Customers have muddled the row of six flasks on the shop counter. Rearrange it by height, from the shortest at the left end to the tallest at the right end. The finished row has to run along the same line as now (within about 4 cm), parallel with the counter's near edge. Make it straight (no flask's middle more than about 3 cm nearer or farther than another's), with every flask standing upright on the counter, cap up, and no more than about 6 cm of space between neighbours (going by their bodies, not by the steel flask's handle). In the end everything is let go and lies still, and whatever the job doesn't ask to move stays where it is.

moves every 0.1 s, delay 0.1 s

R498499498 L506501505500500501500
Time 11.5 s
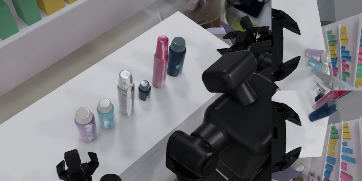C555 R602797522429559537546500589095e646787421 L438796374474557578595499533095e531782302

R496499497500499500500 L512501509501501502500
R492498494500498499500e516495498 L525502519502501501493
R490498491500497499500e520494498 L532504526503500501493
R489498487500496498500 L544503537503501501483
R486499486500496499500 L550503542502501500486e532498498
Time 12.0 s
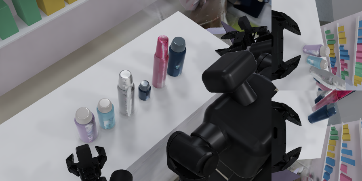C555 R599796519428559535544500590095e650785420 L447797382472554580594501533090e539784304

R481497483500496500500 L556502545502503500479e529494492
R479497480500496501500e510497492 L558505543501504500485
R476497476500495501500e512496490 L560505542503503499485
R477499474500495500500 L561504541505503499491
R474498473501495501500 L562504539505503500495e531481482
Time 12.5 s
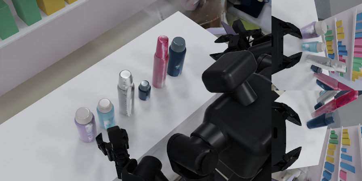C555 R589794510425559530538500593095e653785417 L473798403473550582595501531065e555782304

R474499473501496501500 L562504537505502500500e523477474
R474499472500497501500e506497487 L563504537506503500500
R474499472500497502500e509496488 L562502540507503500500
R476500472500496501500 L555502544508503500500e500494492
R476500472500496501500 L551501547509503500500e487503497
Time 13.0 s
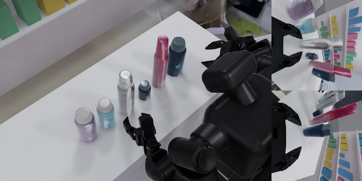C555 R576793497422557526532500595095e654784410 L499797423472539588595501530062e567775298

R477499474501497502500 L539502542508504501500
R480499476501498502500 L530501538507504501500
R483500479500498502500e509495491 L516502527505502501500e479512507
R484499482e513494495 L510501521505502501500e474510502
R490501485500499501500 L505501510502502502500
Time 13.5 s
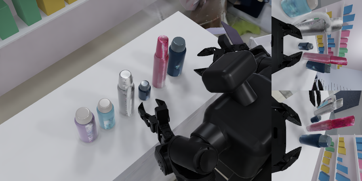C555 R565793486419554524528500596095e655783405 L513798440475527593596499527062e560778299

R490499486 L503501504
R493501490500499501500e508496498 Le482501495
R494500493e511495502 Le478501493
R499501497
L502499500
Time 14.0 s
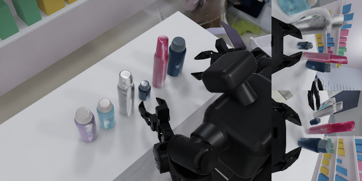C555 R562793482418552523527500596095e658782403 L514798442475526593597500526062e552779298

hold
hold
hold
hold
hold
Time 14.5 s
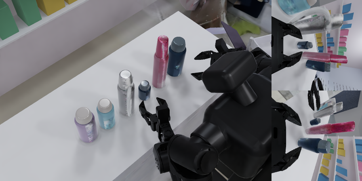C555 R562793481418552523527500596095e659782403 L514798442475526593597500525062e552779298

hold
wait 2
L498501507501499500500
L496501514501498500500
L494502526502495500500
L493501535503493501500e489519535
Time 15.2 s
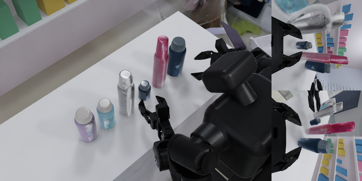C555 R562793481418552523527500596095e659782403 L513798446473525593596500528062e551782302

L493502539502493500500e483519538
L492500539502494501500
L492499530502496501500
L494500521e483507520
L495500510500499500470e477504508
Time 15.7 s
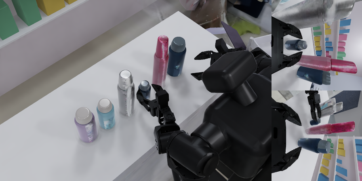C555 R562793481418552523527500596095e659782403 L509799462463522590593500538062e548789318

L497500505500500501470
L500501502500500500476
L500501500500500500484
L500499500500500500484e482499498
L500496500500500500484e478499498
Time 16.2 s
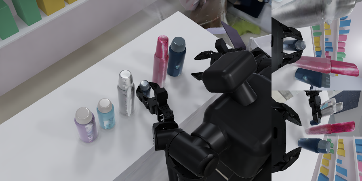C555 R562793481418552523527500596095e659782403 L508799463462521590592499539049e542789320

L501490500
L501484501
L500486501
L499492501e494500501
L499497501e495500501
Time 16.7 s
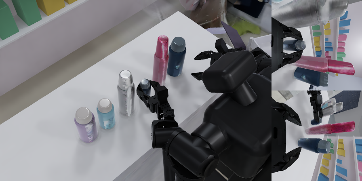C555 R562793481418552523527500596095e659782403 L509796463463522590592500538049e537789320

L499496501
L499497501
L500497500
L500498500
hold
hold
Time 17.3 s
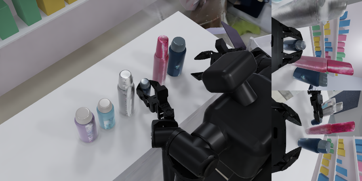C555 R562793481418552523527500596095e659782403 L508795463463521590592500538049e536789319

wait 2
L502499492
L504498485500499500490
L504497469500498500490
L505497457500498500490
L500499444499497500490
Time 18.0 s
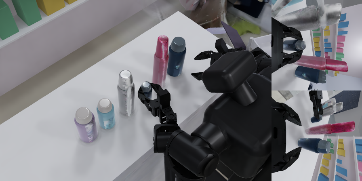C555 R562793481418552523527500596095e659782403 L510793455461520590592500540049e537786311

L495501437499497500490
L485503436
L478505437498498500490
L467504441498497500490
L463504445498497500490
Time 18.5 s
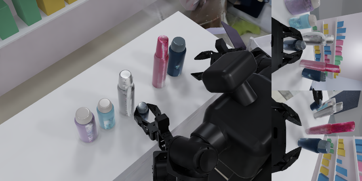C555 R562793481418552523527500596095e659782403 L503792426458520588590499543049e535768283

L454504450498497501490e502456469
L451506453498497501490e507463477
L445505455498496501490
L443504458498497501490
L441502462498497502490
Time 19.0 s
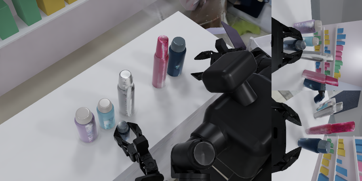C555 R562793481418552523527500596095e659782403 L481792403454521586588498547049e535749270

L439502465498497502490e502495498
L439499469499497501490e499502501
L435497469500496501490
L435496473500497502490
L434496475499498502490
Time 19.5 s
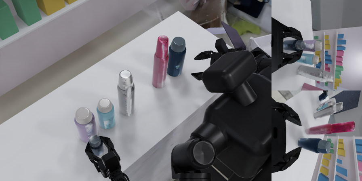C555 R562793481418552523527500596095e659782403 L452793388451522584586498550049e532747270

L434496478
L433498479499498502490e476514512
L435502481500497501490e476518516
L437502483501497501490
L449507488
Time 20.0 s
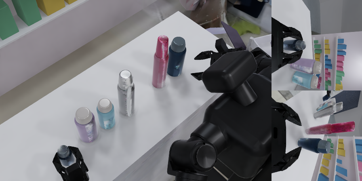C555 R562793481418552523527500596095e659782403 L421794378449522583585499552049e521751274

L460510491
L477512495500499500490
L486511497
L495507500500499500519
L497502499500499500519
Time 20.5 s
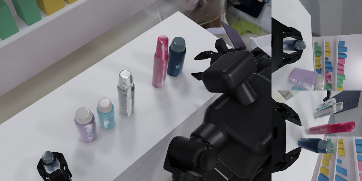C555 R562793481418552523527500596095e659782403 L408799374447521582584500554049e512755280

L499502498500500500516
L499502498500500500507
L499502498
L500502499
L500502499
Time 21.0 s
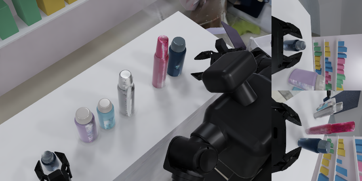C555 R562793481418552523527500596095e659782403 L407799374447521582584500554066e512755280

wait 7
L504495496
L509491493500498500500
L520484493500497500500
L530482496501497500500
L541482507501497501505
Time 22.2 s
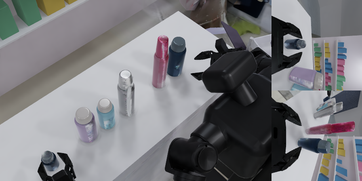C555 R562793481418552523527500596095e659782403 L412795372444521581582500557066e518753277

L549485516501496501505
L556486529501498500512
L559488535501498500510
L560490540501499500509e529509501
L560492541501499499505e527514505
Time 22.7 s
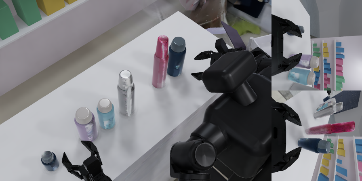C555 R562793481418552523527500596095e659782403 L437789383439519577578501562077e532751272

L556489541
L557487542502499500500
L550490535
L543490530502500498500
L529493521e507512508
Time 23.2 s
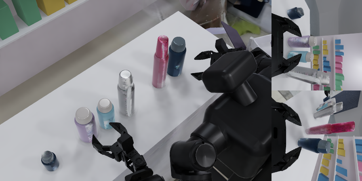C555 R562793481418552523527500596095e659782403 L462785400436519574576501565080e539757274

L522493516e506511507
L510496507
L504497503
hold
hold
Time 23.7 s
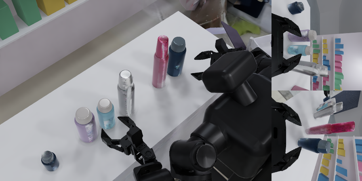C555 R562793481418552523527500596095e659782403 L469784405436519575576500565080e541761277

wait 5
L498500507500499500500
L496500514
L494498527500499501500
L492499536500498501500
L490496541
L488496540502499500500
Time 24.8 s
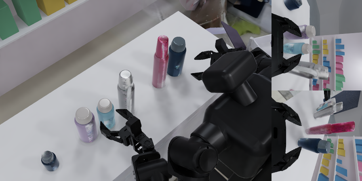C555 R562793481418552523527500596095e659782403 L467784416434520572574501567080e535770286

L488497529
L491498521
L494500509500499501466
L498501503500499500466
L500502500500500500471
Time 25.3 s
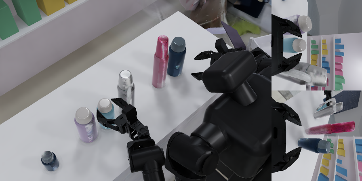C555 R562793481418552523527500596095e659782403 L463783427433518572573500568069e529779298

L500501500500500500485
L500499500499500500484
L500497500499500500484
L500490500
L499484500
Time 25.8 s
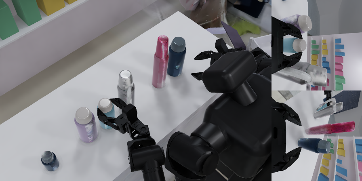C555 R562793481418552523527500596095e659782403 L463783427433520571573500569063e529779298

L498485500
L497490500
L498496499
L498496499
L498496499e504501501
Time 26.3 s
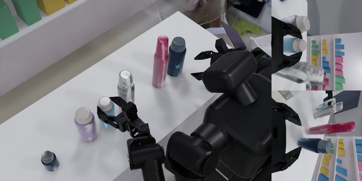C555 R562793481418552523527500596095e659782403 L463780427433520571573500569063e528779299

L499497500e504501501
hold
hold
hold
L502498492
L505497484
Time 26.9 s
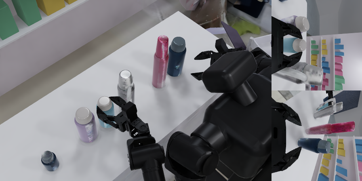C555 R562793481418552523527500596095e659782403 L463779426433519571573500569063e530779297

L509497469
L512497458
L507500449
L501502445
L488504446
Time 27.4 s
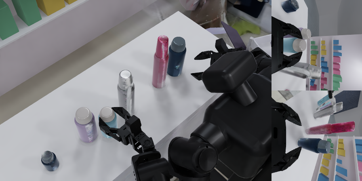C555 R562793481418552523527500596095e659782403 L466776409433517572573499568063e539766282

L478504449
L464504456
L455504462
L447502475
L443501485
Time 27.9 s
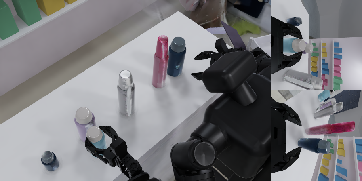C555 R562793481418552523527500596095e659782403 L452777389433519572573499568058e545753273

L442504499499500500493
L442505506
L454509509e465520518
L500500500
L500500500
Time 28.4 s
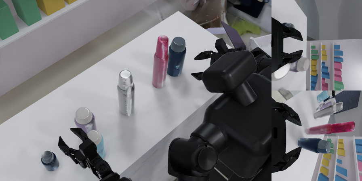C555 R562793481418552523527500596095e659782403 L429777389433518572573500568047e529760277

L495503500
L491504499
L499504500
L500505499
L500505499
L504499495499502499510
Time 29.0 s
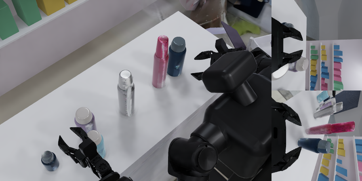C555 R562793481418552523527500596095e659782403 L428776389433518572573500568047e530760277

L507492491498503499510
L517486482498504500539
L527486475498506499535
L539497467499508499527
L546504463499508500512
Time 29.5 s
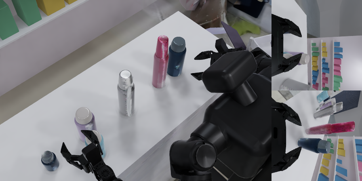C555 R562793481418552523527500596095e659782403 L438772383441520578580500561082e538754273

L544519466498506499500
L539522474499506499500e546484501
L529521483500504498500e530489502
L518517487500501499500
L510509495
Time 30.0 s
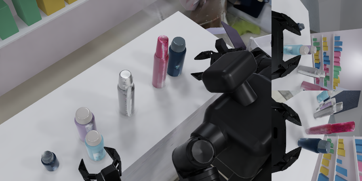C555 R562793481418552523527500596095e659782403 L456778371450521584586501551089e560745271

L503505497
Le498496498
hold
L501502499
hold
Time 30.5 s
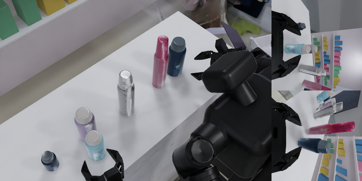C555 R562793481418552523527500596095e659782403 L458779370450521584586501551089e561744271

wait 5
L498502506
L497503512
L497505525
L496506533500502500500e473516501
L496505538e470519503
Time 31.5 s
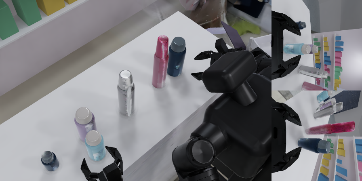C555 R562793481418552523527500596095e659782403 L456782375449522583586500552089e557747271

L495505536
L495504528
L496501520
L497501510501501500460
L499500504501501500460
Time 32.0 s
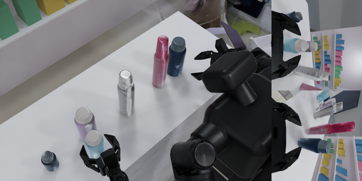C555 R562793481418552523527500596095e659782403 L454784388451521585586500550087e546754273

L500500501500500500462
L501498502500500500478
L501496501500500500484
L501494501500500500484
L500488501500500501484
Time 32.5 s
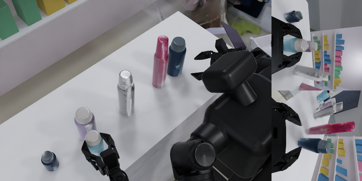C555 R562793481418552523527500596095e659782403 L454785389451521585586499550063e546754273

L499482501
L499485501
L499492501
L500496501
L500496501
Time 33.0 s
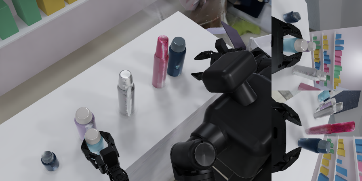C555 R562793481418552523527500596095e659782403 L454781389451521584586500550063e546753272

L500496501
L500496501
L500497501
L500498501
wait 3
L492497498
L485494497
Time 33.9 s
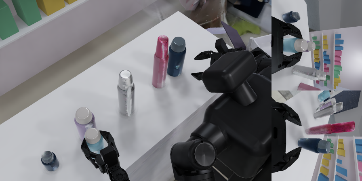C555 R562793481418552523527500596095e659782403 L454780389451521585587500550063e544753272

L471491495
L461488494500501500490
L454488499
L453490505
L462498512
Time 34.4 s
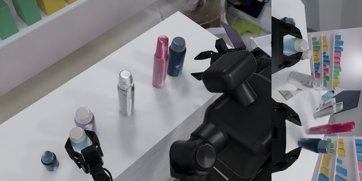C555 R562793481418552523527500596095e659782403 L438776388452521585587499549063e533755274

L469505513e471513515
L480517511e483514514
L486521508
L494521505
L498518502
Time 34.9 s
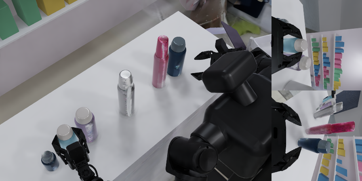C555 R562793481418552523527500596095e659782403 L426781393451521585587500550063e521760279

L500511501500501500519
L500505500500500500519
L500502499500500499516
L501504498500500499508
L501504499
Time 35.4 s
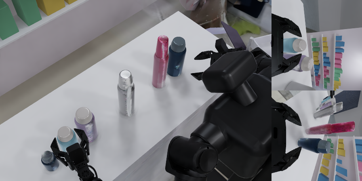C555 R562793481418552523527500596095e659782403 L426783393452520585587500549080e521761280

L501505499
L501505499
L500503499
L500502499
hold
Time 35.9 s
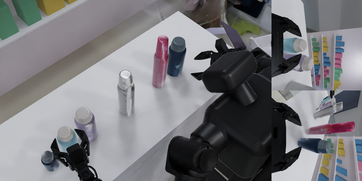C555 R562793481418552523527500596095e658782404 L426784393452520585587500549081e522761280

hold
R497494499500498502496 L504501494
R494488498501496504500 L507500488
R488476497502494508485 L513497477
R484469495502492510486e501501509 L518496469
R480458493503492513489e498502511 L520498464
R480453493503493514495 L519498465
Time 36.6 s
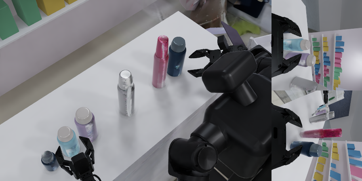C555 R555782478410541514516501599081e657783406 L432784383453520586587499549081e531758276

R478454493502494513500 L514498473
R478458496502496511500e489506519 L509498481e521497498
R482469499502497508500e496502520 L504497491e512501500
R488480501502498504500 L500497497
R494491502 L500497501
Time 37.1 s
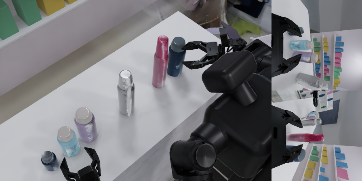C555 R546764475403524507507500600079e653785413 L437784373452521585587499549081e542756274

R497496501 L500497501
L500498500
hold
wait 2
R493498501
R487497502
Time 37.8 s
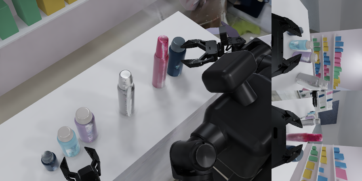C555 R544762475403523507507500600079e651785416 L437783374452520585587500549081e542756274

R475494504
R466494506500499501500e486501533
R461493505e485500535
R463496506501498501500
R471497503
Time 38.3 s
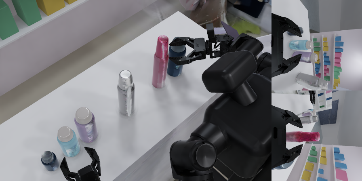C555 R530761478403522506507501600079e645786427 L437783374452520585587500549081e542756274

R479498503
R490499502501500500460
R496499500500500500460e503497507
R500500500500500500466e507497507
R501500501500500500484
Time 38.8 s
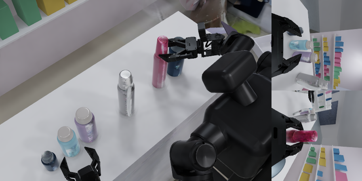C555 R523760478402521505505500600053e641786433 L437783374452520585587500549081e542756274

R501498502500500500487
R501495502500500500487
R500489501500500500487
R500482500
R499484500e498497511
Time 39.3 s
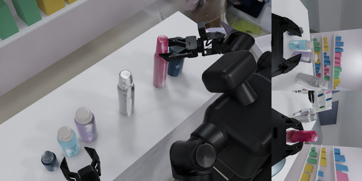C555 R523759479403523505505501600052e641785435 L437783374452520585587500549081e542756274

R499490500e503497507
R501497501
R501498501
hold
hold
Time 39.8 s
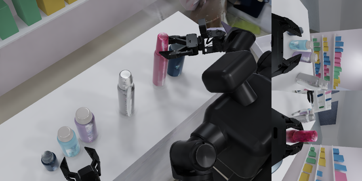C555 R523756479403522505505501600052e640785438 L437783374452520585587500549081e542756274

hold
hold
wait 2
R495497495
R490495491
R480488480
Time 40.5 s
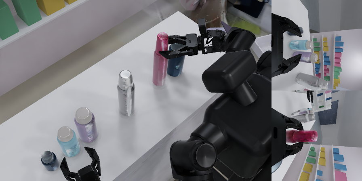C555 R522755479403522506506501600052e639785438 L437783374452520585587500549081e542756274

R473484474
R470483469
R470486470e473499507
R475497475e489499504
R481507481
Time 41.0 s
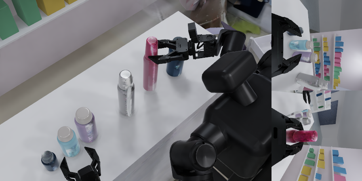C555 R510750467403522506506500600052e627785440 L437783374452520585587500549081e542756274

R489519488
R493525490
R497526495
R499523496e521498500
R500513498500500499522e516497505
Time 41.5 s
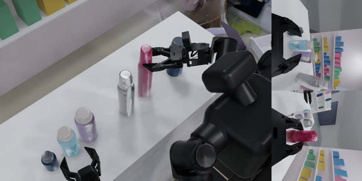C555 R505758463402521505506500600052e631786438 L437783374452520585587500549081e542756274

R502508499500500498522
R501502498500500499518
R500501498500500500508
hold
R500502498
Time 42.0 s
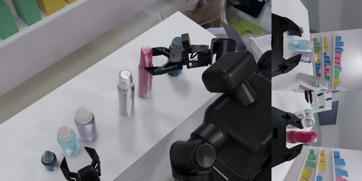C555 R505760463402521506506500600073e635785439 L437783374452520585587500549081e542756274

R500502499
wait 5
R508501501 L506500506
R516501503 L512500512500502500500
R532502508 L525501525500505499500
R544503511500502500500 L532502533500506499500
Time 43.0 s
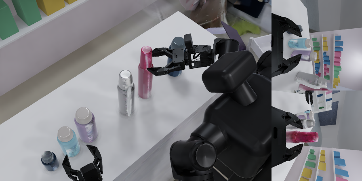C555 R510760463402521505505500600073e640784437 L440783377453520586588500548081e542756274

R558506517500504499500 L543501545500507500500
R565507519500504499500 L548502551500508500500
R569509525500505499500 L553501555501509499508e500513508
R569511526500505498500 L553501554501508499508e499517511
R568512530500506497500 L554498553501507499510
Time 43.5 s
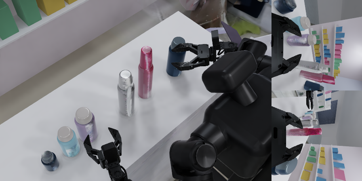C555 R538761471402520509509500600073e664779423 L462784399464521591593501537084e542758276

R566511533499506498500 L556498552501507499506
R564511538499506498500 L558497550501507500505
R561511541499507499500 L560497548501507499500
R552508536500506499500 L562495547501507499500e495522520
R544507531499505499500e509491495 L563494546501507500500e496525524
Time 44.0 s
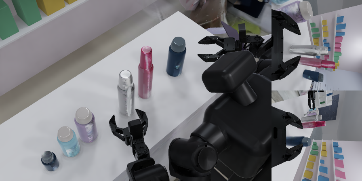C555 R569765487404522516516500599073e675771408 L488784423472521594596501528093e538766282

R531504522 L563491546502507499500
R522503516 L563491546502508499500
R510501507 L561489546502508499500
R504500503 L560489547501508499500
L557487550501509499500
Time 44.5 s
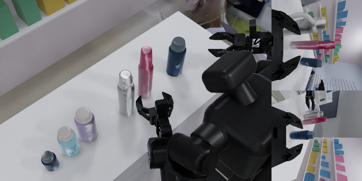C555 R580767495404523519520501598073e678768407 L518781445483520596598500518093e536780299

L555486552500510500500
L547485555500510500500
L542484557500510500500
Re505495500 L530486553499508501500
Re505495500 L522487547498507501500
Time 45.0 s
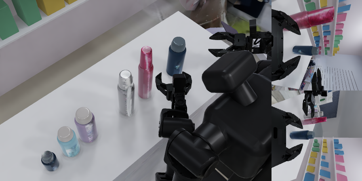C555 R580766495404522519520500598073e678768407 L541776470498522598600499502093e535791330

L512490535499505501500
L507493525499504500500e483496531
L503499512e484497515
L497499505
L498503500
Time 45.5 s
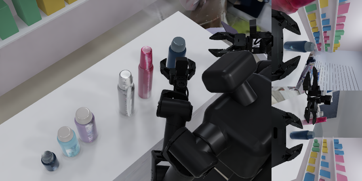C555 R580766495404523519520500598073e679767407 L546772483505523597600499495093e532791348

L499504499
L499504499
L500502500
hold
hold
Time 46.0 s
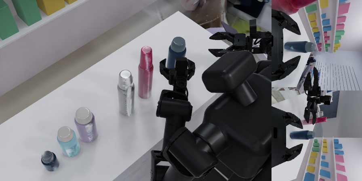C555 R580766495404523519520500598073e679767407 L546773483505524597600499495093e531790349

hold
L502500507500501500500
L503500513500502501500
L506498526501504500500
L509497535501505500500e480490532
L509498538500505500500e477486535
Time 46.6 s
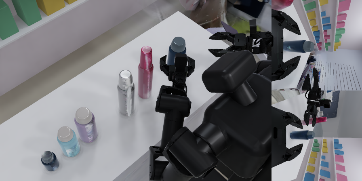C555 R580766495404523519520500598073e679767407 L548773490508524597600499492093e530789354

L505497538500505501500
L504497530500503501500
L505497521
L504498511501501500460e485492510
L503498504501501499460e479492504
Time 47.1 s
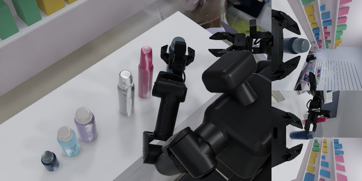C555 R580766495404523519520500598073e679767407 L551773504513525596599499486092e524784367

L497500501500500501464
L499499500500500501478
L500496500500500500485
L500494500500500500485e484492504
L500488500500500500485e480489507
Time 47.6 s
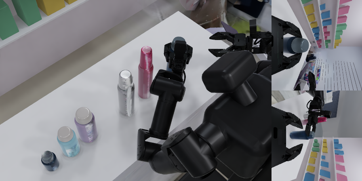C555 R580766495404523519520500598073e679767407 L551773505514525596599499486069e519782368

L498482501
L499484502
L500488502
L500491501
L501492501
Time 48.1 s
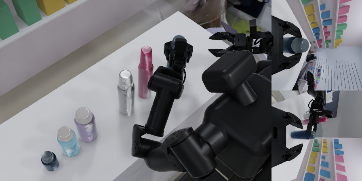C555 R580766495404523519520500598073e679767407 L550771505514526595599500486069e514779370

L501492501
L501494501
L500496501
L500497500
hold
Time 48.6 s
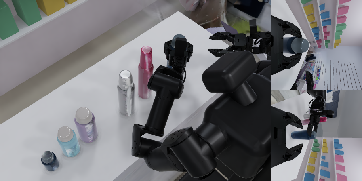C555 R580766495404523519520500598073e679767407 L551769505514525596599500486069e514779370

hold
hold
hold
L497499492
L495497484
L490496468
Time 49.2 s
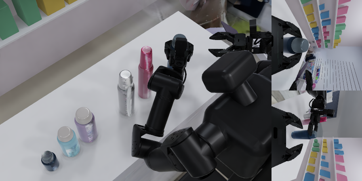C555 R580766495404523519520500598073e679767407 L551768503514525596599499486069e513780368

L487495456500501500490e477503466
L484493445e474502456
L480492439
L478492437
L475493437500501501490
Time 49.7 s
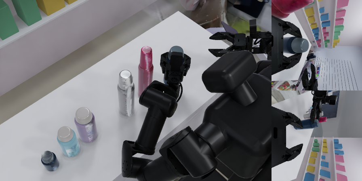C555 R580766495404523519520500598073e679767407 L544763478516524596599499484069e504781349

L466496440499501501490
L462497443499501501490e483480423
L459501447500501501490e489471418
L461505449
L465511454
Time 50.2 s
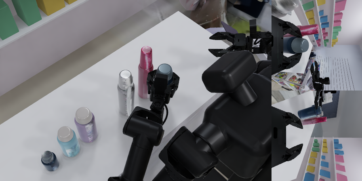C555 R580766495404523519520500598073e679767407 L528759450519522595598499480069e497772314

L470512458
L475512463
L477513467497499500490
L476512467497498500490
L473509466498496500490
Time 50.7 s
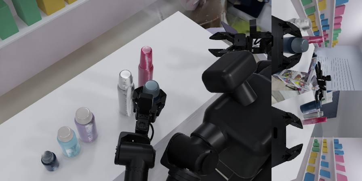C555 R580766495404523519520500598073e679767407 L515762432519524595598500481069e504755285

L464507463499493500490
L457507460499491499490
L453507469499490499490
L454507481499489500490
L456505499499490500490
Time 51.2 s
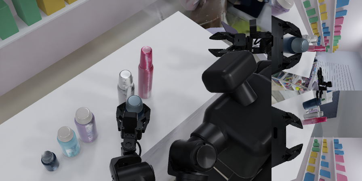C555 R580766495404523519520500598073e679767407 L496765416507524597600500493069e522752274

L456505511500491500490e474504510
L457507525500492500490
L458510534500493500490
L467512533499495500490
L475513528500496500490
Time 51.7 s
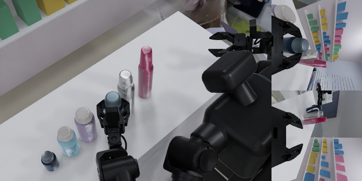C555 R580766495404523519520500598073e679767407 L474768425491524597600500510069e510755281

L487514518e486510517
L493515510
L498509504499500499514
L499503501499500500512
L500501500500500500510
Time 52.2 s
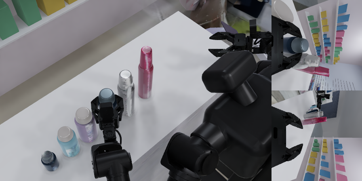C555 R580766495404523519520500598073e679767407 L468773431488524596599500513073e503758287

L500504499
L501505499
L501506499
L501506499
L500504499
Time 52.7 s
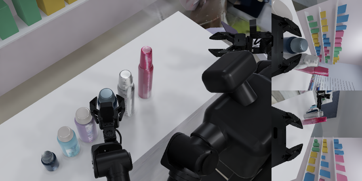C555 R580766495404523519520500598073e679767407 L468772431488524596599500513080e503758287

L500502499
hold
hold
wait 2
L500497493499499500500
L501493485499498500500
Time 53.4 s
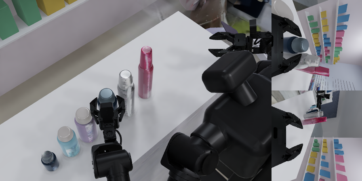C555 R580766495404523519520500598073e679767407 L468773431488525596599499513080e505757286

L506489471500496501500
L511489459500495500500
L514494453500497500500
L513498453500498500500
L509502463
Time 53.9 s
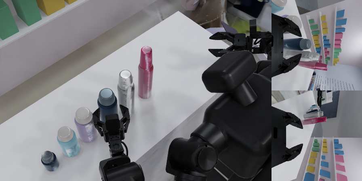C555 R580766495404523519520500598073e679767407 L473769414484524596599500517080e521754276

L507502474
L503500488
L501499496
L500498500
hold
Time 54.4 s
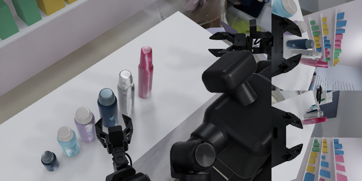C555 R580766495404523519520500598073e679767407 L475770405482525595598500518080e533751271

hold
hold
hold
hold
hold
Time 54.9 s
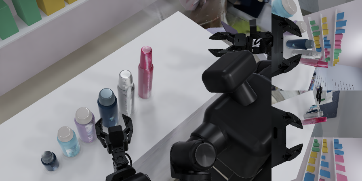C555 R580766495404523519520500598073e679767407 L475769405482525595598500518080e533751271

hold
hold
hold
hold
hold
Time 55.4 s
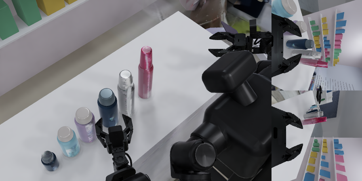C555 R580766495404523519520500598073e679767407 L475769405482525595598500518080e533751271

done
